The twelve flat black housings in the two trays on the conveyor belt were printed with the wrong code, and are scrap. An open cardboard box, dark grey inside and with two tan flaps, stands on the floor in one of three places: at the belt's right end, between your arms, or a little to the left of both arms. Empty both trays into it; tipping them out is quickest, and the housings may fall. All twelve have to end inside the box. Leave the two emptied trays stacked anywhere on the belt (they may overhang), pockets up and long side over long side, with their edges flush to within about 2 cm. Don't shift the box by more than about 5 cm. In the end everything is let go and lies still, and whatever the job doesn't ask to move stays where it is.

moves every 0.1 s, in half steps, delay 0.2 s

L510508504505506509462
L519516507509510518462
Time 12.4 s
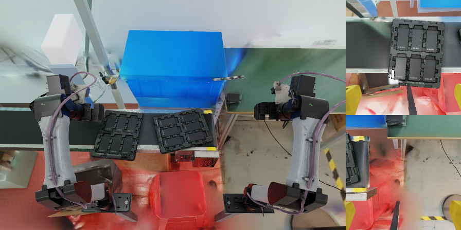C559 R596674357503588547600497500095 L416674358502589546600498500094

L533524511516516527480
L536520516525518535500
L537516520532520538500
L537514524536520540500
L541518523534520538500
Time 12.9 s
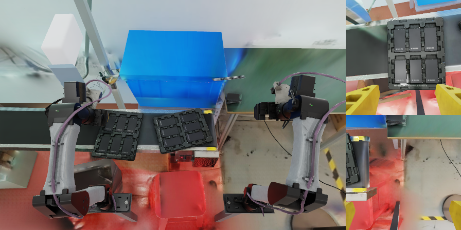C559 R596674357503588547600497500095 L424681358498587550599510487057

L545522520534522538500
L529510519528514527500
L530512515526514525500
L536514514528516527500
L533514508523514522500
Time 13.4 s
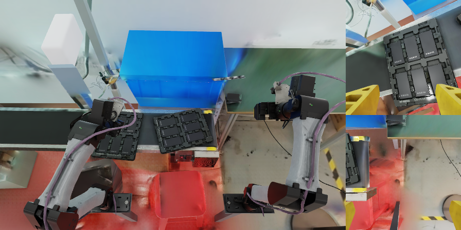C559 R596674357503588547600497500095 L435690359491578562590533472057

L538518504525516522500
L539516509528518525500
L534512506525514520500
L540516505525516522500
L544516505529516523500
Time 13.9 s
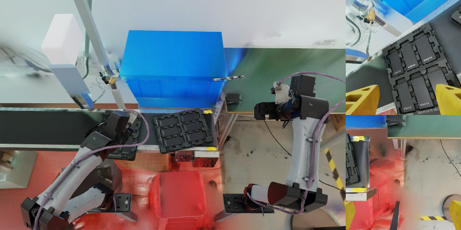C559 R596674357503588547600497500095 L444698358491570571579549462057

L538514504525514518500
L540516501525516518500
L544514503529516519500
L540514501525514518500
L545520495525516520500
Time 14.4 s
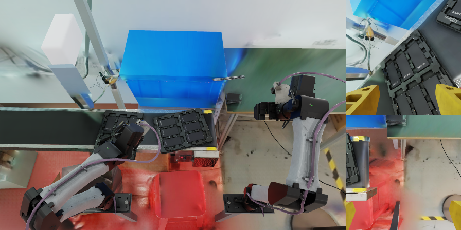C559 R596674357503588547600497500095 L454705356494561579565563457057

L549520496529514521500
L541518497525512518500
L544522491525514520500
L548518492527514519500
L542514491524512516500
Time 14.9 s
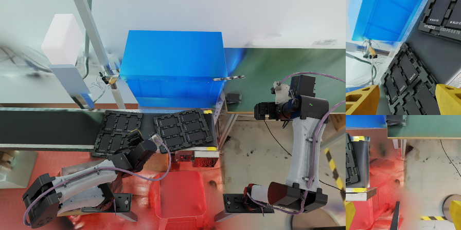C559 R596674357503588547600497500095 L464713353499551586547576455057

L545520485523514518500
L548518482525516518500
L541516485524514516500
L540522478521514518500
L542522477521516518500
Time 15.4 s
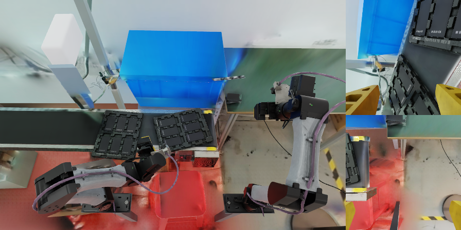C559 R596674357503588547600497500095 L474721348505542590527586458057

L538520480518514515500
L534526477515514517500
L528520480514512514500
L526522480512510514500
L521520481510510512500
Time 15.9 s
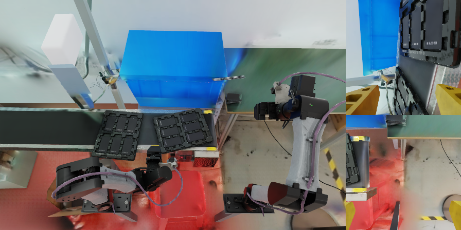C559 R596674357503588547600497500095 L482729343512537592509592462057

L510508489509504506500
L507506493509502506500
L505506493507502505500
L506510491507502507500
L506510491507502507500
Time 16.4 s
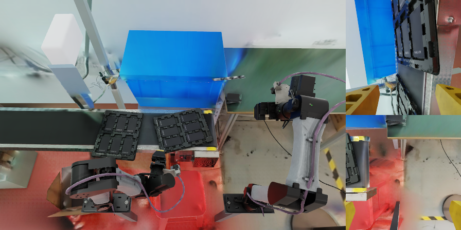C559 R596674357503588547600497500095 L487733339516535592499594465057

L505508493507502507500
L505508493507502507500
L505506493505502505500
L503504496506500503500
hold
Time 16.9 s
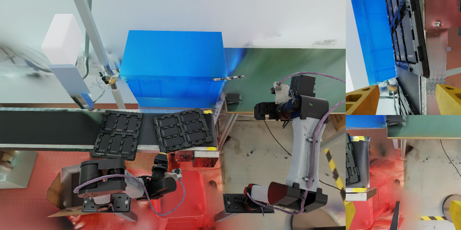C559 R596674357503588547600497500095 L488736337518534592493594467057

hold
L498496502
L498496502
hold
hold
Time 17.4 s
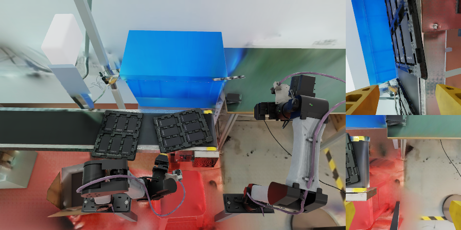C559 R596674357503588547600497500095 L489736337519533592492594468056

L507522517
L515546533
L517544533
L524530540499502494500
L536518542500506486500
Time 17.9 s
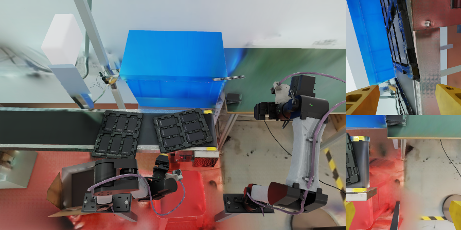C559 R596674357503588547600497500095 L488742339515533593487594469056

L536516553500506486500
L530516554500506490500
L530502550500508490489
L531494544500508490489
L528494529499508492485
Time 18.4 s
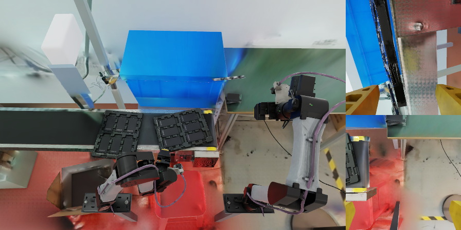C559 R596674357503588547600497500095 L490748348514533593489594468054

L521498520499508496490
L515502509498508498460
L509504506498506498463
L509496510499502494482
L504506511497504504483
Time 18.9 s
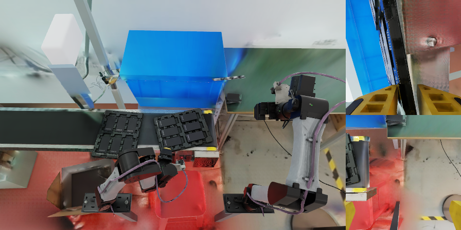C559 R596674357503588547600497500095 L493748352517532593492595469018

L504506511497504504484
L504506511497504504484
L504484511
L504462511
L505416507502504502490
L502384502506504503485
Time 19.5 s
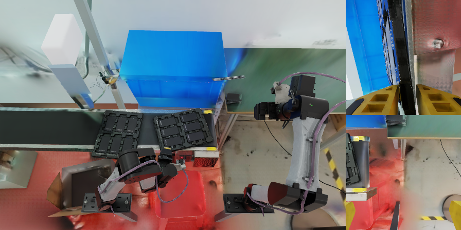C559 R596674357503588547600497500095 L493746352517530594494595470017

L495386479506508513488
L488394462505508517492
L489426470504504513492
L490454486503498505492
L488488500501496504492
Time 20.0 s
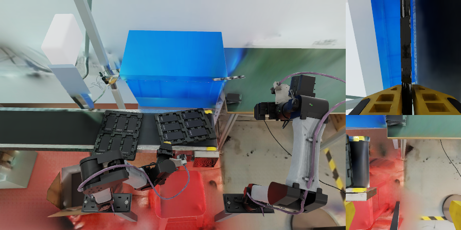C559 R596674357503588547600497500095 L494723350520525595495597476009

L491496505502494502492
L495486505503496496492
L497484506503496492492
L499482504504496490492
L499482506504496490492
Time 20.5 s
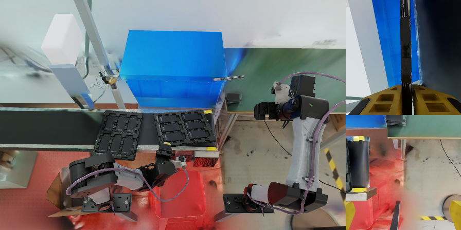C559 R596674357503588547600497500095 L493721349520526594489596476009

L499482506504496490492
L499482506504496490492
L499482506504496490492
L499482506504496490492
L499482506504496490492
L499482504504496490492
L501482504504496490492
L504484503504498490492
L504484503502498490492
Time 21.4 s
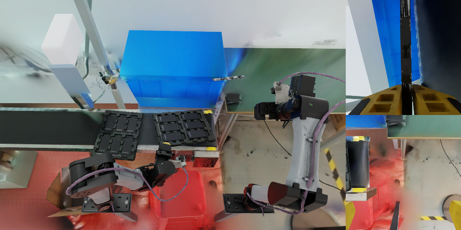C559 R596674357503588547600497500095 L493721349519526595488596476009

L506486503502500490492
L504486503501500492492
L506486501501500492492
L506486501501500492492
L506486501502500490492
L506486501501500492492
L506486501501500492492
L506486501501500492492
L475476502502492502492
L447466501502486514492
L445470503501484516492
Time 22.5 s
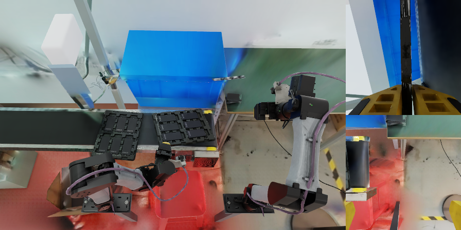C559 R596674357503588547600497500095 L492721349518525595489597476009

L429478500500482526492
L417492498495480540492
L421496497493484541492
L414490496493482543492
L410490493492482547492
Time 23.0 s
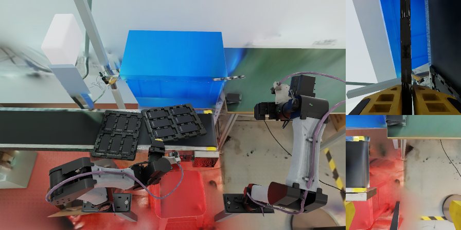C559 R596674357503588547600497500095 L482712350507524597485596477009

L420490493492484545492
L418480492493484543492
L418470492491486541492
L412460493489484541492
L434468495492488533492
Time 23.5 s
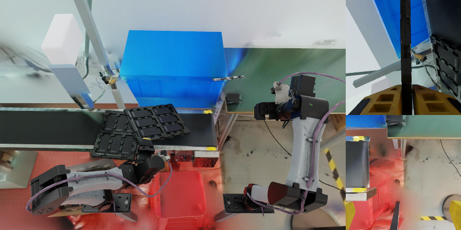C559 R596674357503588547600497500095 L468709349493528596469591472009

L433472491490488535492
L425474488486488536492
L411464485484486538492
L431468489487490530492
L432472485485490532492
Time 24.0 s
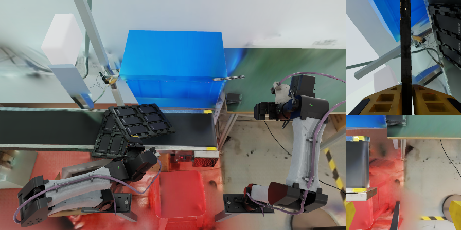C559 R596674357503588547600497500095 L455701348481530594460585465009

L428476482480488535492
L414468480478486535492
L434474483481490527492
L433476479479490527492
L431478476477488531492
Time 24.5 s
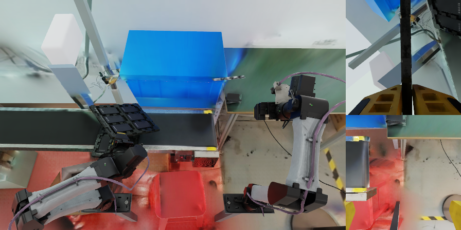C559 R596674357503588547600497500095 L441693347468532589455578456009

L417470474475482530492
L437478477480488525492
L435478475478486525492
L432478472475482528492
L428474472475480526492
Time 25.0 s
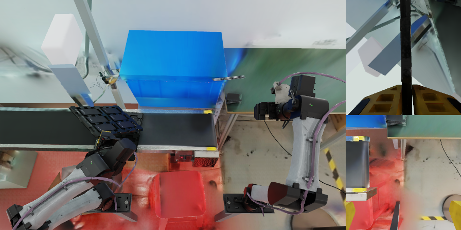C559 R596674357503588547600497500095 L428687344455535582454570445009

L422468471477474529492
L420468468477472529492
L434474473477476527492
L431468476481472527492
L428462480485468528492
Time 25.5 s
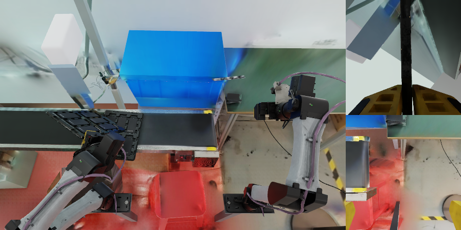C559 R596674357503588547600497500095 L414680340438536570459561432009

L442468484488474522492
L442466482490472525492
L438468482488468524492
L427478476484460526492
L421488473480456525492
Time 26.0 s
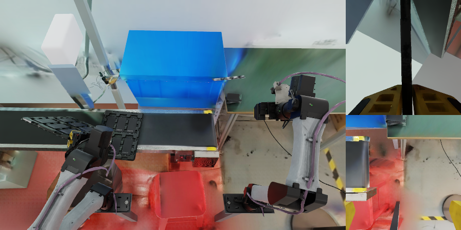C559 R596674357503588547600497500095 L402676336422533554468554422009

L431516474470462519492
L439546476463466514492
L460548485466478509492
L472560487465484502492
L476568488468486499492
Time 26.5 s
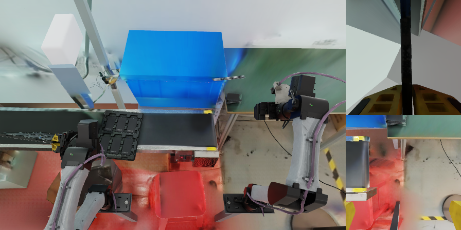C559 R596674357503588547600497500095 L387678331408529526488542410009

L476582484464486494492
L479592482461488491492
L484594485462492488492
L486592486462494488492
L490596486460494485492
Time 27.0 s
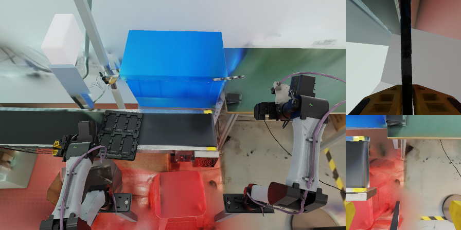C559 R596674357503588547600497500095 L382692329406534509499524403009

L490596486456496485492
L492588487460496485492
L493590483458496485492
L495592481454498484492
L497582481458498485492
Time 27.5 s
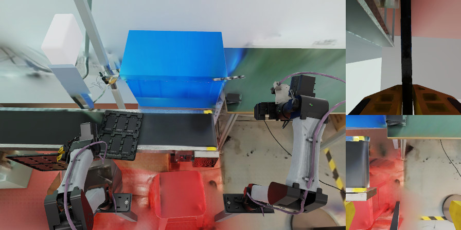C559 R596674357503588547600497500095 L379709328409542496506504400009

L498580475456498485492
L498570473458498485492
L499568471456498485492
L503554470462500488492
L505546470463502488492
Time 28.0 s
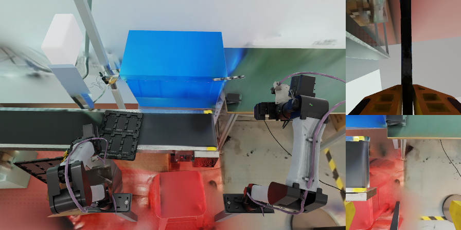C559 R596674357503588547600497500095 L377723327413547485509486401009

L507542471465502488492
L507542469463502488492
L508540465463502488492
L508536465466502486492
L508534465468500487492
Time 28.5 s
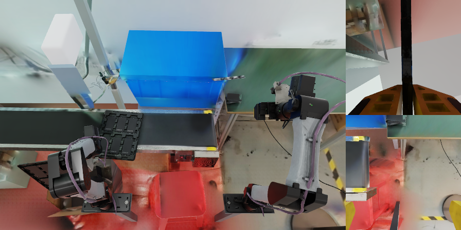C559 R596674357503588547600497500095 L376730327414548481509478403009

L510536463466500486492
L512536463466502486492
L512530465470502487492
L511522467472502487492
L512520465472502487492
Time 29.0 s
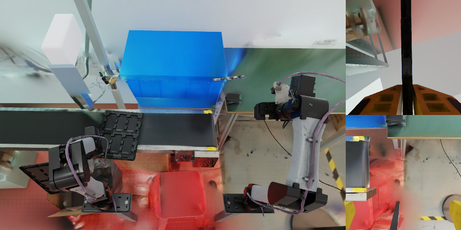C559 R596674357503588547600497500095 L376734327415548478510473404009

L512518465472502487492
L512518465472502487492
L514518466472502487492
L514518466472502487492
L514518466472502487492
L514518466474502488492
L514518466474502488492
L514516466474502488492
L512514465473502489492
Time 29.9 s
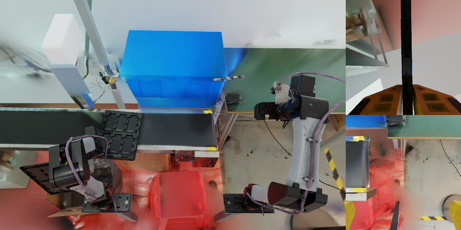C559 R596674357503588547600497500095 L375735327415548477510472405009

L512514465473502489492
L512514465475502490492
L511514467475502490492
L511512467475502490492
L511512467475502490492
L511512467477500490492
L511512467477500490492
L511512467477500490492
L511512467477500490492
L511512467477500490492
L511510471479500490492
L508508475483500493492
L507504481487500494492
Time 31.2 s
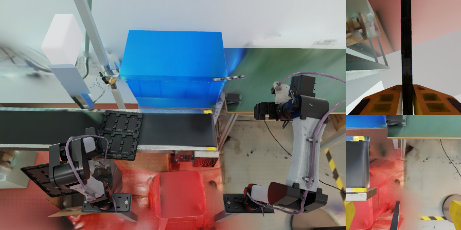C559 R596674357503588547600497500094 L376736326416549475509467406009

L505504485490500496492
L504502487492500497492
L504502488492500497492
L504502490492500497492
L504502490492500497492
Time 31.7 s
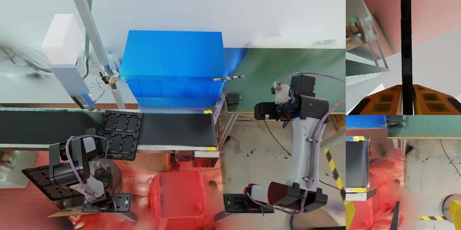C559 R596674357503588547600497500094 L377736324417549473508463407009

L504502490494500499492
L504500490494500499492
L502500490494502499492
L514460490495508503492
L524420490497516508492
L532378489498524512492
L535354486497530516491
L533346485497532518492
L535344487499534518492
L536346492506534515492
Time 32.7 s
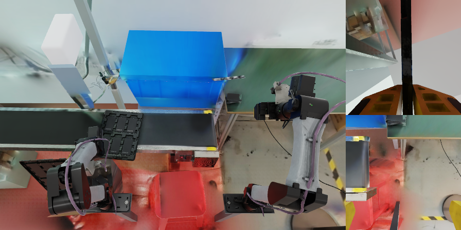C559 R596674357503588547600497500094 L382720325413548488497470405009

L537348496510534512492
L535360500519532509492
L534372502523530506492
L536392506528526503491
L538402512533524497491
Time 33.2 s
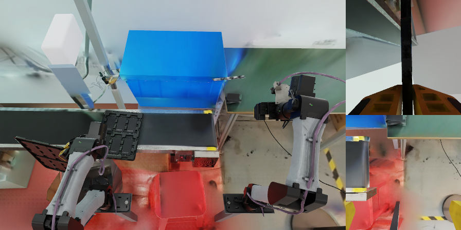C559 R596674357503588547600497500094 L391691328412543517475486404009

L541422521537522494491
L544434526544518489491
L549452533547516486491
L553458537550514480491
L562470543551514476491
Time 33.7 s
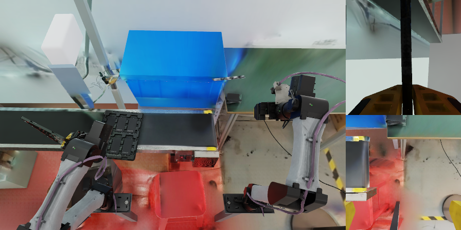C559 R596674357503588547600497500094 L401676333420542543456508410009

L569474548553514472491
L549478536542508479491
L551482535543506475491
L559486534545506473491
L556488532540508476492
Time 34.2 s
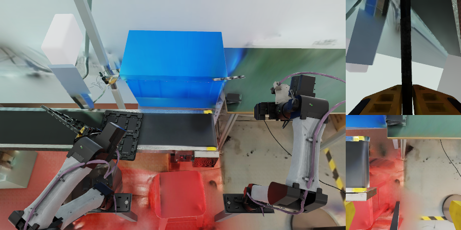C559 R596674357503588547600497500094 L413675340432541561448531421009

L561498533539508472491
L566502531539506470491
L562500529537506472491
L568502528540506468491
L571506526540506464491
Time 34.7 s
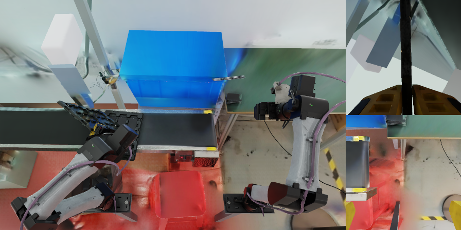C559 R596674357503588547600497500094 L426677346443539572446549431009

L565504523538504466491
L571506524537504462491
L575508523537504460491
L574508520535504459491
L576512519534504457491
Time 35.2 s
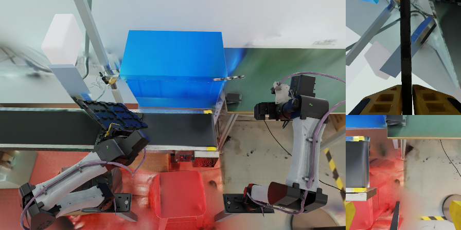C559 R596674357503588547600497500094 L439682349454536581451566443009

L578512517532504455491
L580512517530504454491
L583516516528504452491
L585516514529502450491
L587518512527504450491
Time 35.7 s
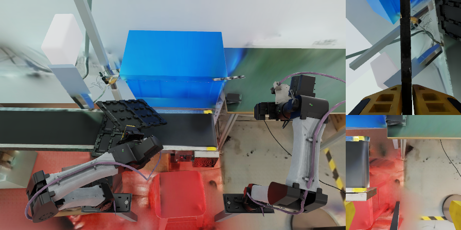C559 R596674357503588547600497500094 L454689352466535588461579453009

L589520511527502450491
L587520510527502448491
L590518509525502445491
L588518507525500445491
L590516507525500445491
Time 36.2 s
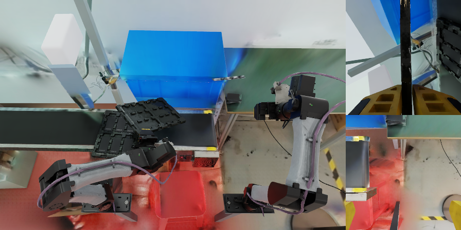C559 R596674357503588547600497500094 L470699353478533592476589462009

L590520505523498445491
L564506505520498453491
L561508500517498458491
L565512499516498462491
L576528494513500468491
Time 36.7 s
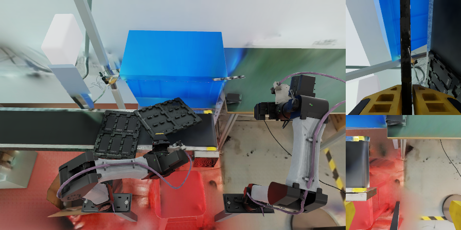C559 R596674357503588547600497500094 L484708353487531594493594468009

L565518497513500472491
L565508499513500468491
L567504499514498466491
L569508497513500470491
L563508496511500471491
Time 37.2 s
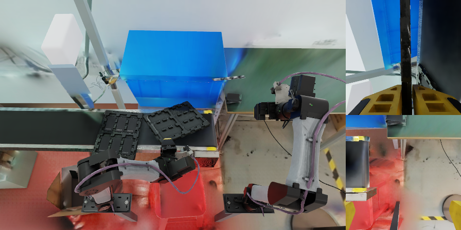C559 R596674357503588547600497500094 L493718352491530595498595469009

L549500498511498473491
L536496502510496475491
L528494503510496477491
L520496501511496482491
L518496501511498482491
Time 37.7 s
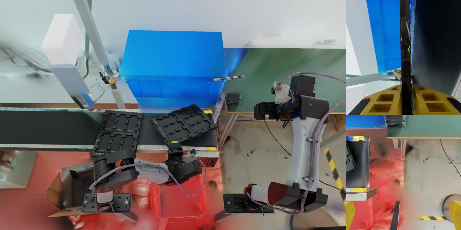C559 R596674357503588547600497500094 L501724351494530595503595470009

L514498500511498484491
L512500500509498485491
L508502499508498489491
L508500499508498489491
L506496499508498489491
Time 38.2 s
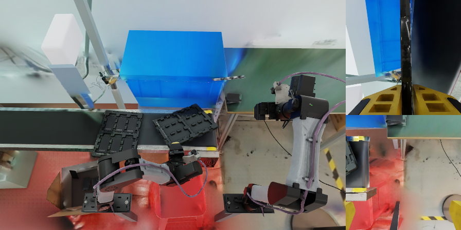C559 R596674357503588547600497500094 L502727351494529595506595471009

L508492499508498489491
L508488499508498491491
L506488499508498491491
L506488499507498493491
L506488499507498493491
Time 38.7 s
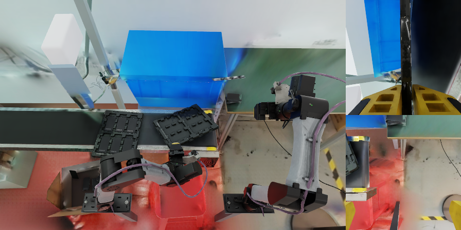C559 R596674357503588547600497500094 L502728351495529596507595471009

L506488499507498493491
L506488499507498493491
L506488499507498493491
L506490499505498493491
L504492499505498495491
L502496500
L502496500
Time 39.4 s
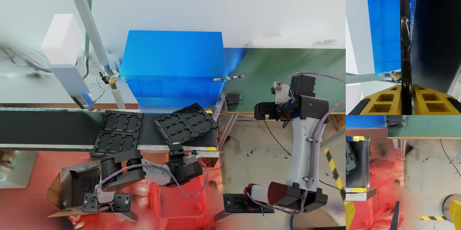C559 R596674357503588547600497500094 L503727351495527596509596473009

hold
hold
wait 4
L498512502
L493526503500498498491
L494540501
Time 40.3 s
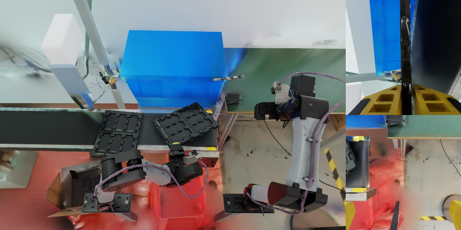C559 R596674357503588547600497500094 L503727351495526596510596475009

L492548501
L496540499492498497514
L498528498487498492511
L501528496478500488519
L505534495470502487511
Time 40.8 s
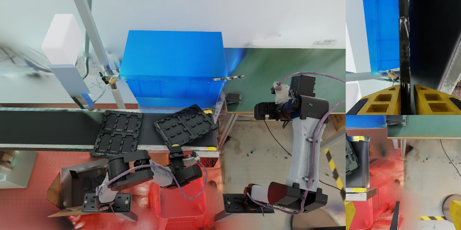C559 R596674357503588547600497500094 L502734351494526596512596475016

L505540495466504486515
L503542496464502486509
L506532487471502491505
L512520476479502494500
L520512463484502497500
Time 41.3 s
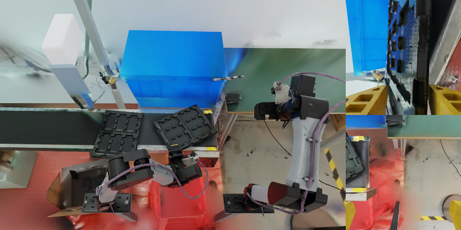C559 R596674357503588547600497500094 L503739350496538592520591463039

L524510453488502500500
L526498441489502502500
L521488437491500507500
L473490453492492513516
L426500471493482517516
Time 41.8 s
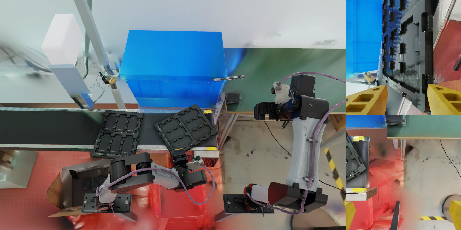C559 R596674357503588547600497500094 L509738343500543591525588459040

L401510486494478521509
L386506491494474521500
L384498491495474519500
L384494491495474517500
L382488489497470518500
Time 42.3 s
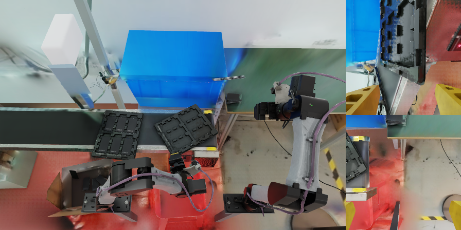C559 R596674357503588547600497500094 L502739337491544589526588459056

L381484486497468516500
L383486487495468515500
L375488483495468519500
L373486481495466519500
L378486480495464519500
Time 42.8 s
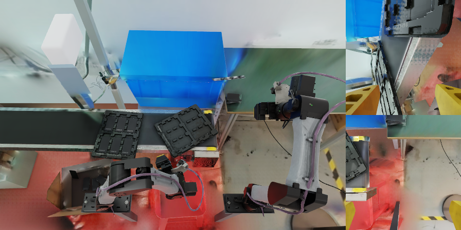C559 R596674357503588547600497500094 L485739335475542587527589465056

L378486480494464521500
L384486479496466524500
L390486480496468526500
L402486480494472525500
L412488481494476525500
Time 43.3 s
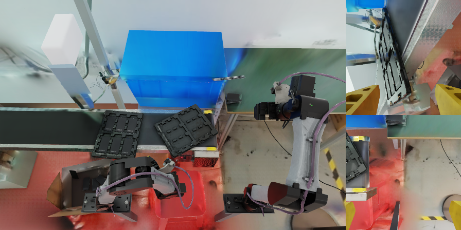C559 R596674357503588547600497500094 L468738333460539583529591471056

L420490481493478527500
L428488482493480527500
L436488483491482527500
L438486484492484525500
L440484484492484525500
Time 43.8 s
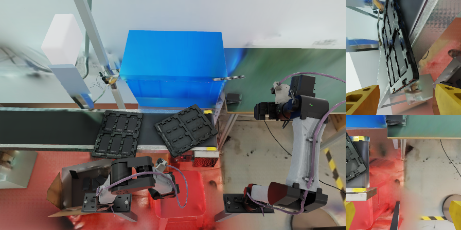C559 R596674357503588547600497500094 L460739331451536579529593476056

L442484484491484527500
L442484484491484527500
L448484485489486527500
L452482486490488525500
L460482487490488525500
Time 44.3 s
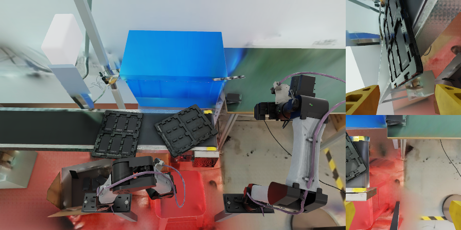C559 R596674357503588547600497500094 L456739330448534578528593478056

L462482488490488523500
L462482488490490523500
L462482488490490523500
L462482488490490523500
L462482488490490523500
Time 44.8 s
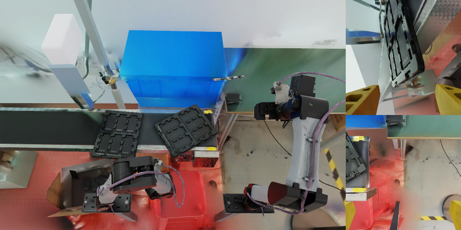C559 R596674357503588547600497500094 L455739330447534578528594478056

L462482488490490523500
L462482488490490523500
L462482488490490525500
L467482489490492523500
L475484492493494519500
L481486493493496515500
L481486495493496515500
L483486495493496515500
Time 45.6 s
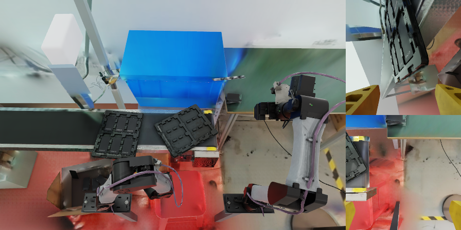C559 R596674357503588547600497500094 L452738329443534575525594477056

L483486495495496515500
L483486495495498515500
L485486495496498513500
L485486495496498513500
L485486495496498513500
L485486495496498513500
L485486495496498513500
L485486495496498513500
L487488496496498513500
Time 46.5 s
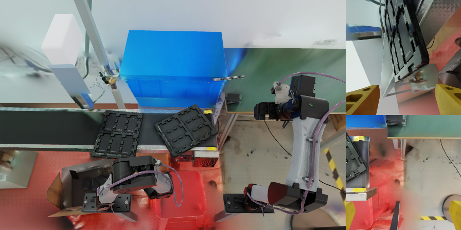C559 R596674357503588547600497500094 L452738329443534575524594477056

L490492496496498510500
L494496497497498506500
L496498499
hold
hold
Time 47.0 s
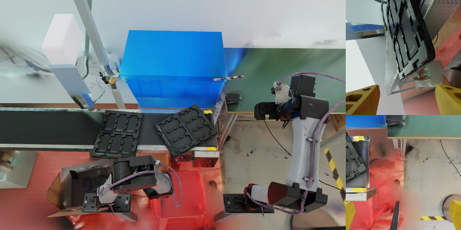C559 R596674357503588547600497500094 L451737329441532574520595475056

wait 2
L484522512
L472546524
L476548522
L486552534503506494500
L495550544506510491500
L485544556506510491500
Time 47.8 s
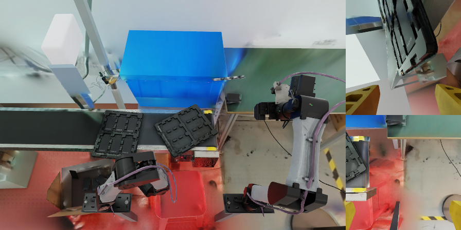C559 R596674357503588547600497500094 L444741330436531570516595473056

L482536562506510491500
L492524561508512491490
L506512560510514488490
L522502552512514488484
L525498543514514490490
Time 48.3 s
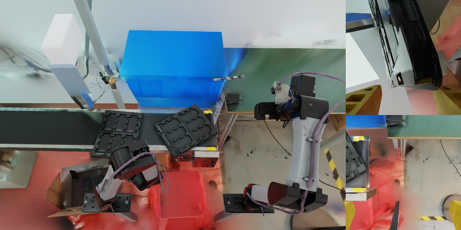C559 R596674357503588547600497500094 L434748337434533568516594470049

L529496533513512492460
L524494526513510492463
L523496520512506488483
L524512512506500479486
L527514511504498476486
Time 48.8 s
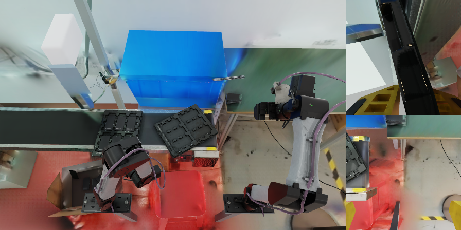C559 R596674357503588547600497500094 L434746342438527573509596473014

L525516510504498476486
L525494510504498476490
L525472510504498478490
L525428506507498483490
L524394502510500491490
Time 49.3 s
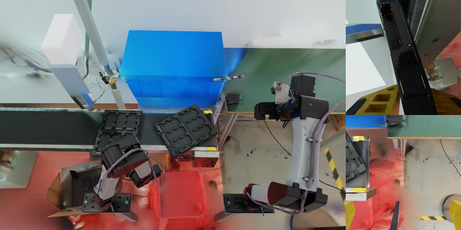C559 R596674357503588547600497500094 L434745343438527574511596474014

L527372486512500500490
L527360472513500506489
L487378453497496506490
L441392441486492502491
L422416455486490500491
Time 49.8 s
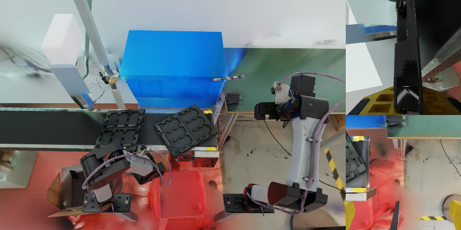C559 R596674357503588547600497500094 L440726341439527575515596478010

L438444473489492504491
L461470491490496511491
L476480500494500509491
L481480503499502504491
L485478506
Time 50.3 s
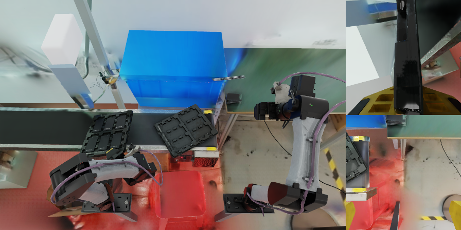C559 R596674357503588547600497500094 L429714334434534567519594471010

L487478506504504503491
L489480506504504503491
L492480509504504503491
L496482510506504503491
L500484510508506501491
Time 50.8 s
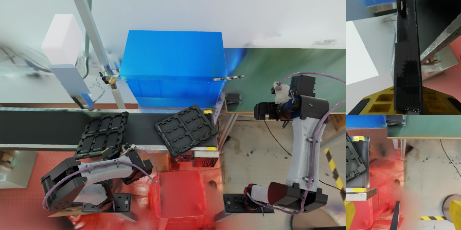C559 R596674357503588547600497500094 L425712333432536564519593468010

L504486511508506501491
L506486511510506500491
L506486511510506500491
L506486511511506498491
L506486511511506498491
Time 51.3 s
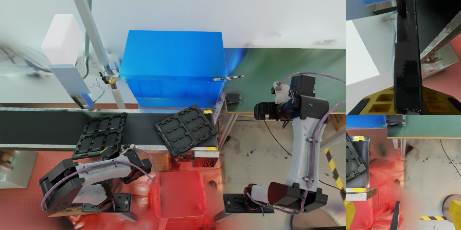C559 R596674357503588547600497500094 L424712333431536563517592466010

L506486511511506498491
L506486511511506498491
L506488511511504498491
L506488511512504498491
L506488511512504498491
L506488511512504498491
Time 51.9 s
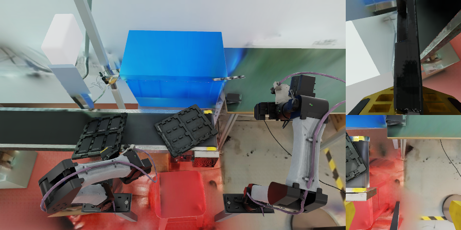C559 R596674357503588547600497500094 L424712333432536563517592465010

L506488511512504498491
L506488511512504498491
L506488511511506498491
L507488509510506500491
L507490509508504499491
L505490509508504499491
L505492507506504499491
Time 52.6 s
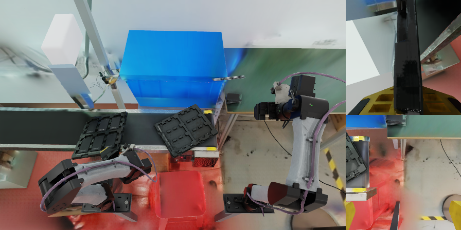C559 R596674357503588547600497500094 L424712333432536564518593467010

L505492507506504499491
L505492507506504499491
L505492507506504499491
L505492507506504499491
L505492507506504499491
L505494507504504501491
L505496505
L504498503
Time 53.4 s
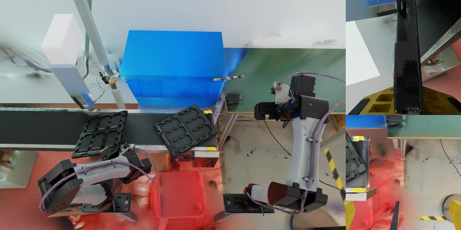C559 R596674357503588547600497500094 L425711334432534565518593469010

L504500503
L504500503
L475486504493494507491
L448474506483488515491
L454476507486490514491
L453470502477492518491
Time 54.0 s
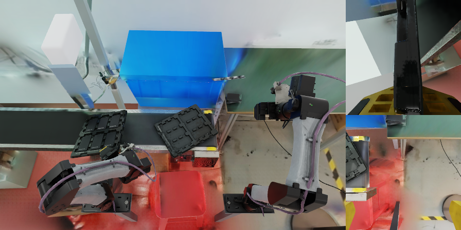C559 R596674357503588547600497500094 L422710334430534563517593468010

L453466502468494521491
L459470501473494518491
L458462497471494517491
L455458492466494519491
L460462495471494515491
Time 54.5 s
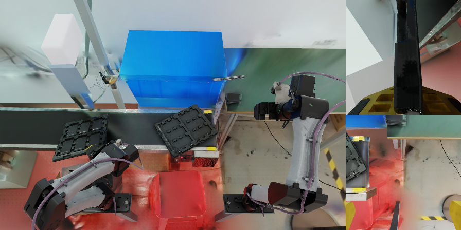C559 R596674357503588547600497500094 L410704332420535549513589456010

L450452484469490515491
L439442476465486516491
L428430460461478516491
L427426449459478515491
L441434450458484511491
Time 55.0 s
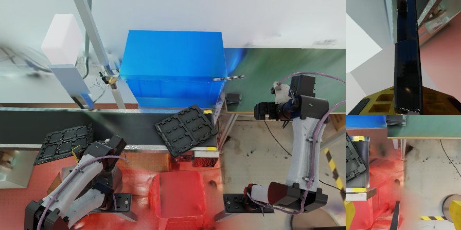C559 R596674357503588547600497500094 L398697325412537531513580441010

L447442451456486507491
L463454467465490504491
L469478479465492492491
L469498489466492482491
L472534512468498472491
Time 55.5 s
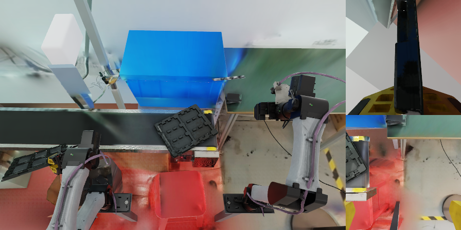C559 R596674357503588547600497500094 L385686311407536505521564426010

L478560537472506463491
L489558555485514467491
L491572563487518465491
L491580563491518466491
L492576560493516468491
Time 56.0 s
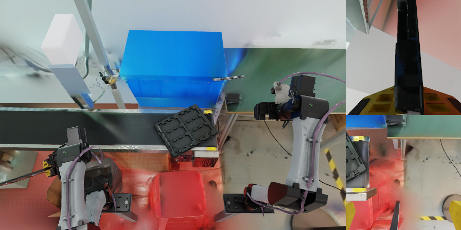C559 R596674357503588547600497500094 L380692309413547487534538414010

L492578561493516468491
L489582565491518466491
L490574559495516469491
L487576557495518471491
L484580560495520471491
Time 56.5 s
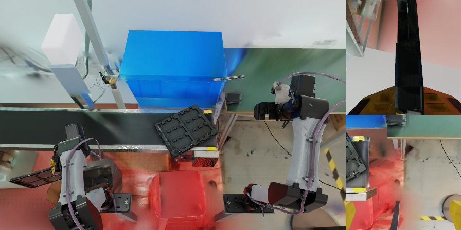C559 R596674357503588547600497500094 L378707314423560481536516408010

L482580558492520472491
L479584553489518478491
L474584548486518486491
L472584544486516489491
L478586533483516491491
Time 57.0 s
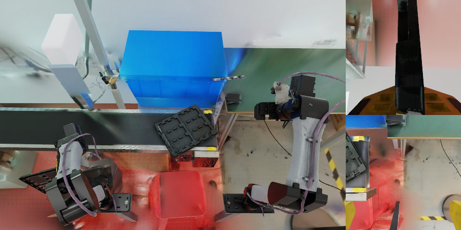C559 R597674357503588547600497500094 L375722318431568475532497405010

L484586524483516495491
L487582518482514497491
L494580513480514497491
L500576514483514493491
L507572509483514491491
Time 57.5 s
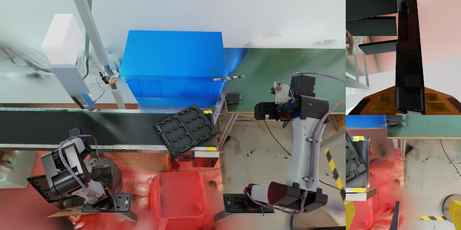C559 R597674357503588547600497500094 L373739318433565465525476406010

L508558512488514490491
L508550512491512490491
L508546512493512491491
L511546510492510488491
L511542508492510488491
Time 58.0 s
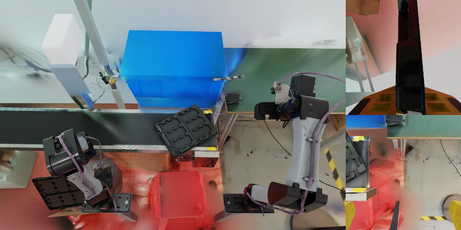C559 R597674357503588547600497500094 L373749318432561460521464409010

L511538508494508489491
L509534508496508489491
L509536508496508489491
L511536506494508487491
L511532506494508489491
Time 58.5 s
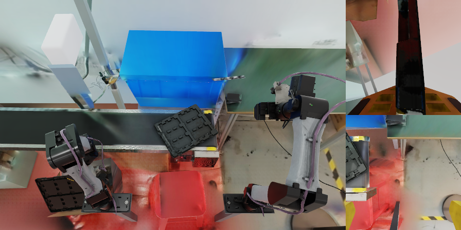C559 R597674357503588547600497500094 L374753317431560458518458411010

L511526508498506489491
L509520508500506490491
L507518507502504490491
L507518507500504490491
L507518507500504490491
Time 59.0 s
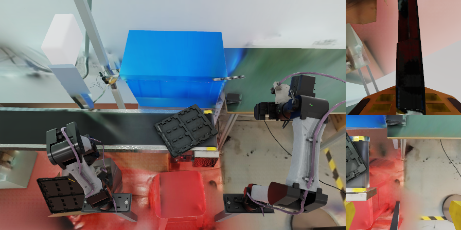C559 R597674357503588547600497500094 L374755317431559458516455412010

L507518505500504490491
L509518506500504490491
L509518506500504490491
L509518506500504490491
L509520506500504490491
L509520506500504490491
L507518505500504490491
L507516505502502490491
L507516505502502490491
L507516505502502490491
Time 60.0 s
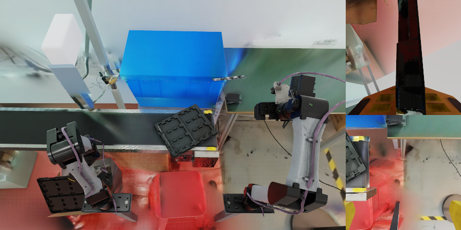C559 R597674357503588547600497500094 L374756317431559458515455412010

L507516505502502490491
L507516505502502490491
L507516505502502490491
L507516505502502490491
L508514503502502490491
L508512503501500492491
L504508503
L504506501
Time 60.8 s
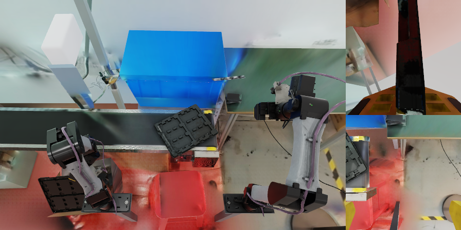C559 R597674357503588547600497500094 L375757318432561459513455412010

L502504502
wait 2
L514464498506502499491
L527426496510504502491
L540384488514508502491
L547366475512508502491
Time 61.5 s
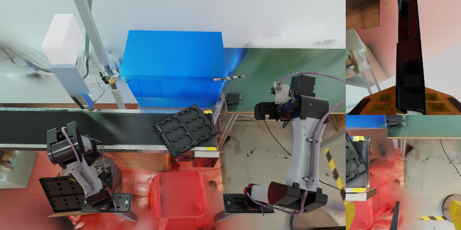C559 R597674357503588547600497500094 L375755318432562460512456411010

L551364464510512500491
L550368458508514499491
L546366467512520500491
L538360478518522501491
L535358486522524502491
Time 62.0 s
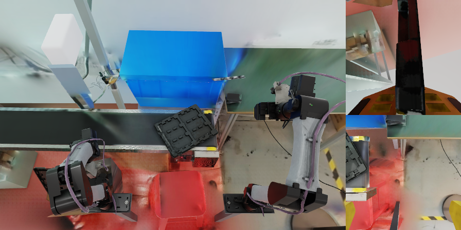C559 R597674357503588547600497500094 L383728319426564480503473404010

L535360486524526502491
L535370486526526500491
L535378486529526499491
L534392489533522495491
L535402498538522492491
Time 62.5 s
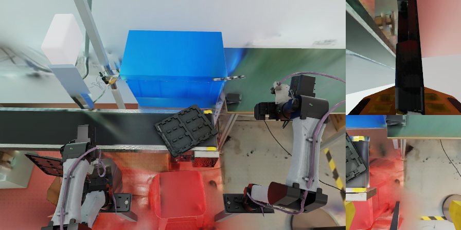C559 R597674357503588547600497500094 L390699320423563509485496401010

L535418510542520491491
L539424521547520487491
L543432535551518484491
L543434546554518481491
L548442553555516477491
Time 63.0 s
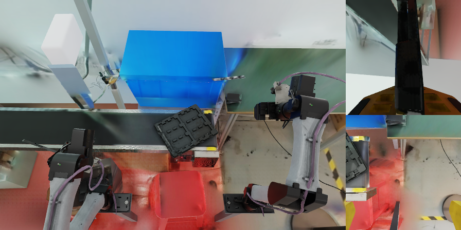C559 R597674357503588547600497500094 L397680322429560537467518407010

L555444560557516473491
L568452568562518470491
L571458573562516466491
L548464555551506472491
L548474553550504470491
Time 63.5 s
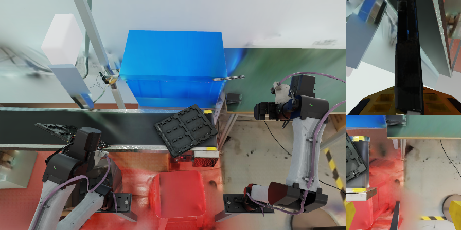C559 R597674357503588547600497500094 L408673331444555562455542421010

L556480554550506468491
L553482547546506469491
L559482548548506465491
L565482549551504462491
L561484545547504463491
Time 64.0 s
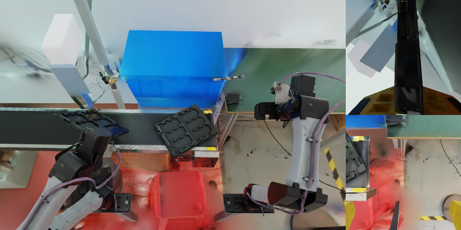C559 R597674357503588547600497500094 L419674339457549576453560435010

L568484544547504459491
L570482544548504455491
L570484542546504457491
L574486541544504455491
L579484539544504453491
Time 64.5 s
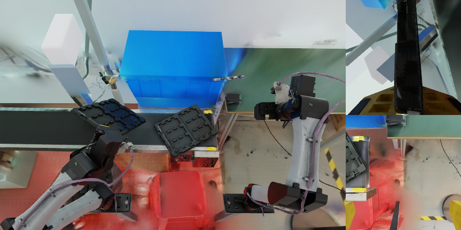C559 R597674357503588547600497500094 L432678346470541586456574449010

L587488539543506450491
L564478531536502455491
L564476527534504455491
L569476526534504453491
L583490524534510453491
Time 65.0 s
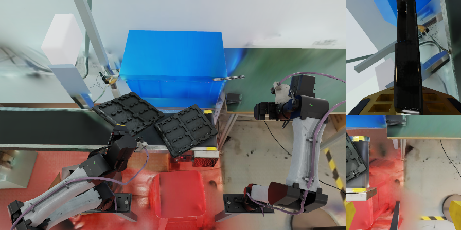C559 R597674357503588547600497500094 L446684351482534592462584462010

L568482519530506456491
L568478517528508456491
L572476516526512454491
L585484516526516454491
L569482513521512459491
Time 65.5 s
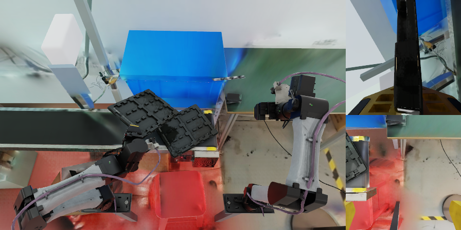C559 R597674357503588547600497500094 L459690354492528596467590471010

L575484510521516461491
L580482509521520459491
L592494509519524461491
L574486508516520464491
L570486506513520468491
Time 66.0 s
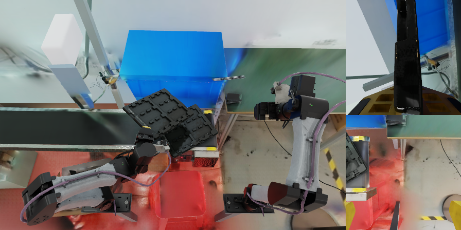C559 R597674357503588547600497500094 L472697356503524597472593478010

L570492506513520472491
L578512505510522477491
L564506503508518479491
L562504502508518479491
L560496504508518477491
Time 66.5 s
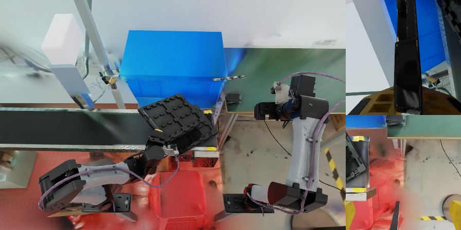C559 R597674357503588547600497500094 L484706357514525596470593480010

L562504506508518479491
L558500506505518481491
L552486505508514479491
L542478503508510475491
L534476504511508473491
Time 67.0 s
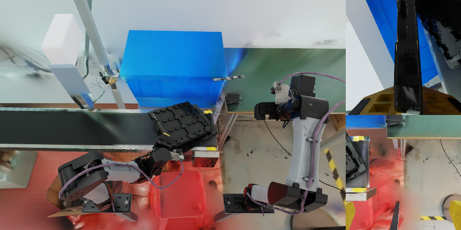C559 R597674357503588547600497500094 L491716358521529593464591480010

L528478503508508475491
L524480502508506477491
L520484501508506477491
L516488501508504479491
L514490500508504479491
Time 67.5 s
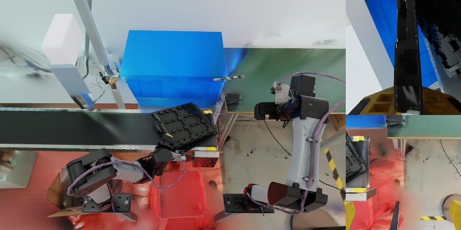C559 R597674357503588547600497500094 L494719358523528593465592481010

L514488498505504481491
L512484498505504483491
L512480498505504485491
L511480498505504485491
L511480498505504485491
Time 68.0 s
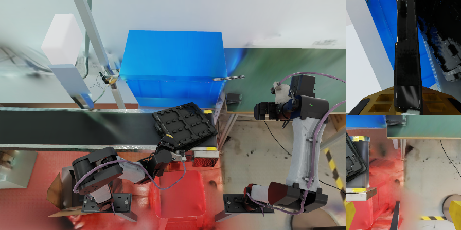C559 R597674357503588547600497500094 L495720358524526594468593482010

L511480498505504485491
L511480498505504485491
L512480498505504485491
L512480498505504485491
L512480500504504487491
L508482501504502487491
L508482501504502488491
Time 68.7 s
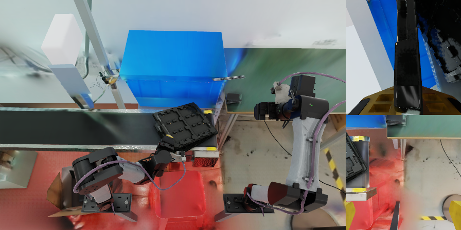C559 R597674357503588547600497500094 L495720358525526593469593483010

L506482503504500488491
L508482503504500488491
L506482503504500488491
L506482503504500488491
L508482503504500488491
L508482503504500488491
L508482503504500488491
L506480503504500488491
L506480503504500488491
L506482503504500488491
L506482503504500488491
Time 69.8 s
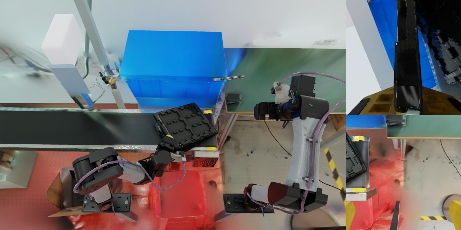C559 R597674357503588547600497500094 L495720358526525593469594483010

L506482503504500490491
L506484503504500490491
L506486503504500490491
L506486503504500490491
L504486501503500492491
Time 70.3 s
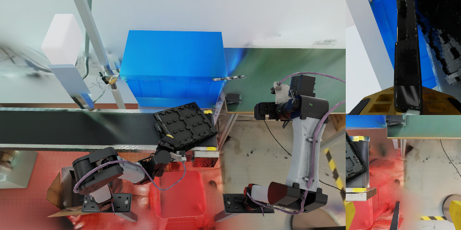C559 R597674357503588547600497500094 L496720358526525593470594484010

L504486501503500492491
L504486501503500492491
L507506507501502492491
L510526512501502492491
L509538510501502492491
L505534507504502490491
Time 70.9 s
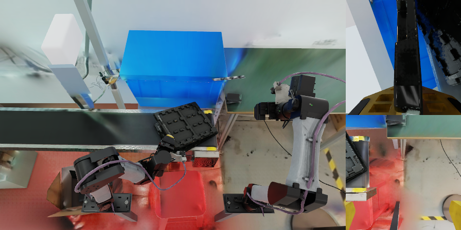C559 R597674357503588547600497500094 L496721358527525593470594484010

L496534501500502502514
L490536498494502511511
L488546498488502522519
L488550498486500526511
L490558500483500530515
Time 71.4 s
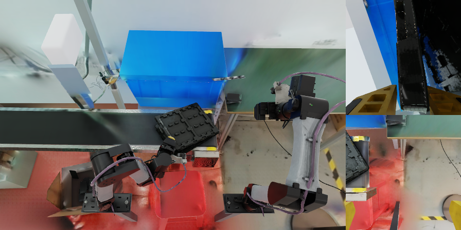C559 R597674357503588547600497500094 L497728358528525593472594484023

L494560501483500532509
L490542498486500522505
L481526495492498513500
L469512489495498505500
L460504483
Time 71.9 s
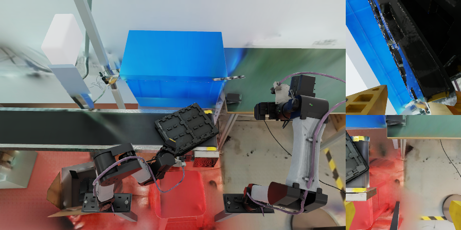C559 R597674357503588547600497500094 L496737357524536590457587476040

L449482475
L446456473
L446450485495488483512
L441462498486476477512
L438482506476468474525
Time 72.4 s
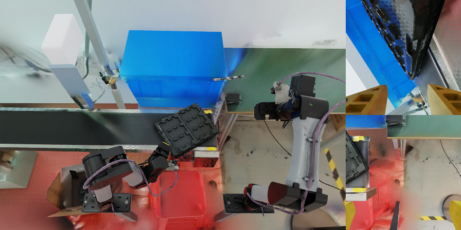C559 R597674357503588547600497500094 L487735353523538589455586475043

L430498507468466474519
L434498505466466472534
L440490504468466470525
L446478507471466467513
L446472507473464465500
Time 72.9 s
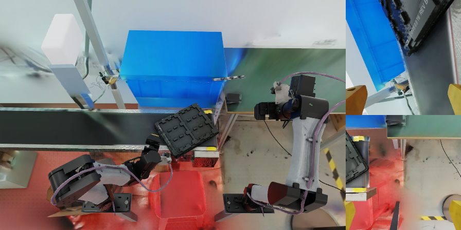C559 R597674357503588547600497500094 L475729354514545588478588459088

L444470507473464465500
L444468505473464465500
L445468503474464463500
L445466501474464463500
L446464497472464463500
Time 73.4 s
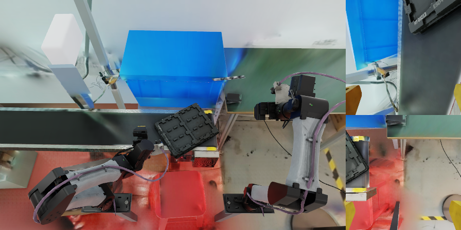C559 R597674357503588547600497500094 L465721357505553585509584447094

L446460495472464463500
L447458491474464463500
L447458489474464463500
L448458485473466465500
L450456484474464463500
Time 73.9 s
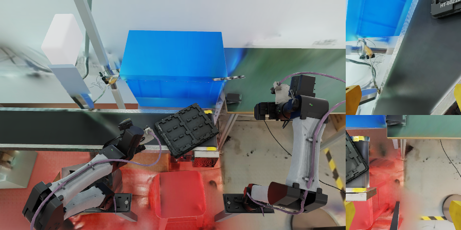C559 R597674357503588547600497500094 L454713360499563578540571443094

L450454482474464463500
L453454480474464463500
L453454478474464463500
L455456476472466463500
L456458474472466463500
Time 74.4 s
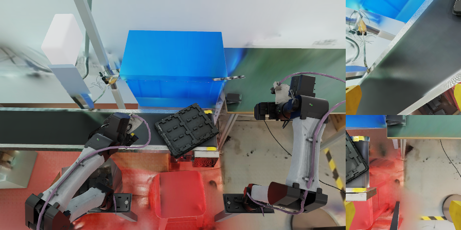C559 R597674357503588547600497500094 L444702360496572569568553449094

L458458473472464463500
L460458471472464463500
L463458469472466463500
L461458467472466463500
L463456465472466461500
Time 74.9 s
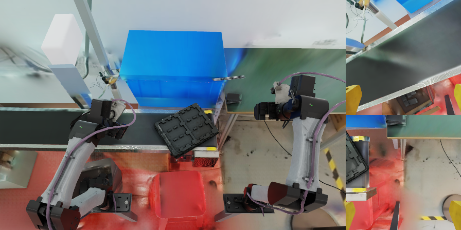C559 R597674357503588547600497500094 L433692360496581559588531464094

L454446474478462462500
L446438483482460464500
L445440487485462469500
L452446486488468472500
L477472478489480478500
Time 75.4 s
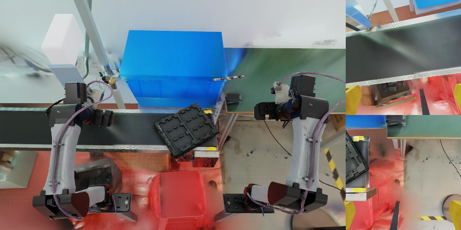C559 R597674357503588547600497500094 L421680360498586551599510488094

L498490475490490484500
L510500475492498488500
L511498482493500493500
L509496485495500493500
L508494487
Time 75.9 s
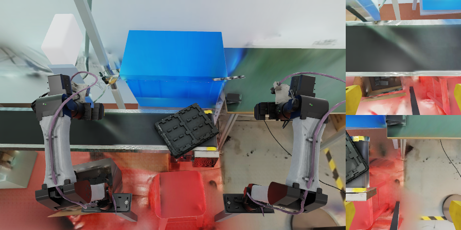C559 R597674357503588547600497500094 L416675360500588548600501499094

L506494487
L506494489
L506494489
L506494489
L506492489
L506494489
L506494489
L506494489
L506494489
L506494489
L504494490
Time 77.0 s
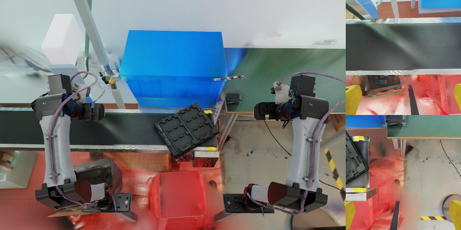C559 R597674357503588547600497500094 L416675359501588547600500499094

L503494492
L501496496
L501498496
L498496498
hold
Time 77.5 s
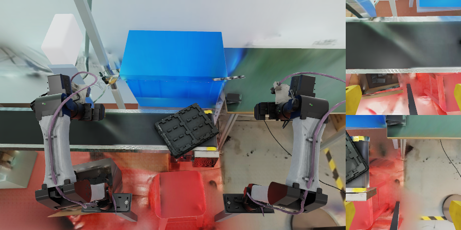C559 R597674357503588547600497500094 L417675358502589546600498499094

hold
hold
hold
hold
hold
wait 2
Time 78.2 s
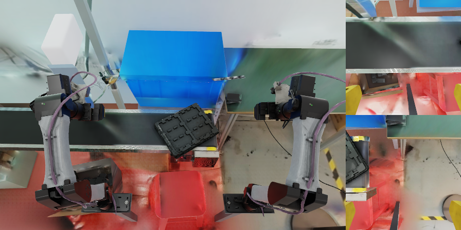C559 R597674357503588547600497500094 L417674358502589546600498499094

hold
hold
hold
hold
hold
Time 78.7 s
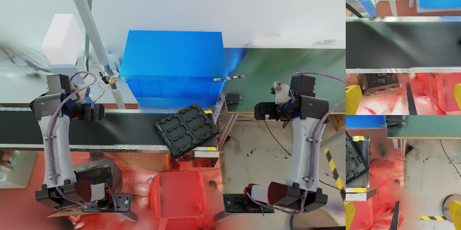C559 R597674357503588547600497500094 L417674358502589546600498499094

hold
hold
hold
hold
hold
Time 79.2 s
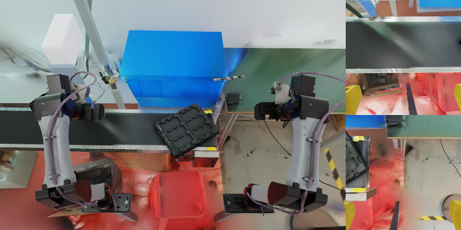C559 R597674357503588547600497500094 L417674358502589546600498499094

done
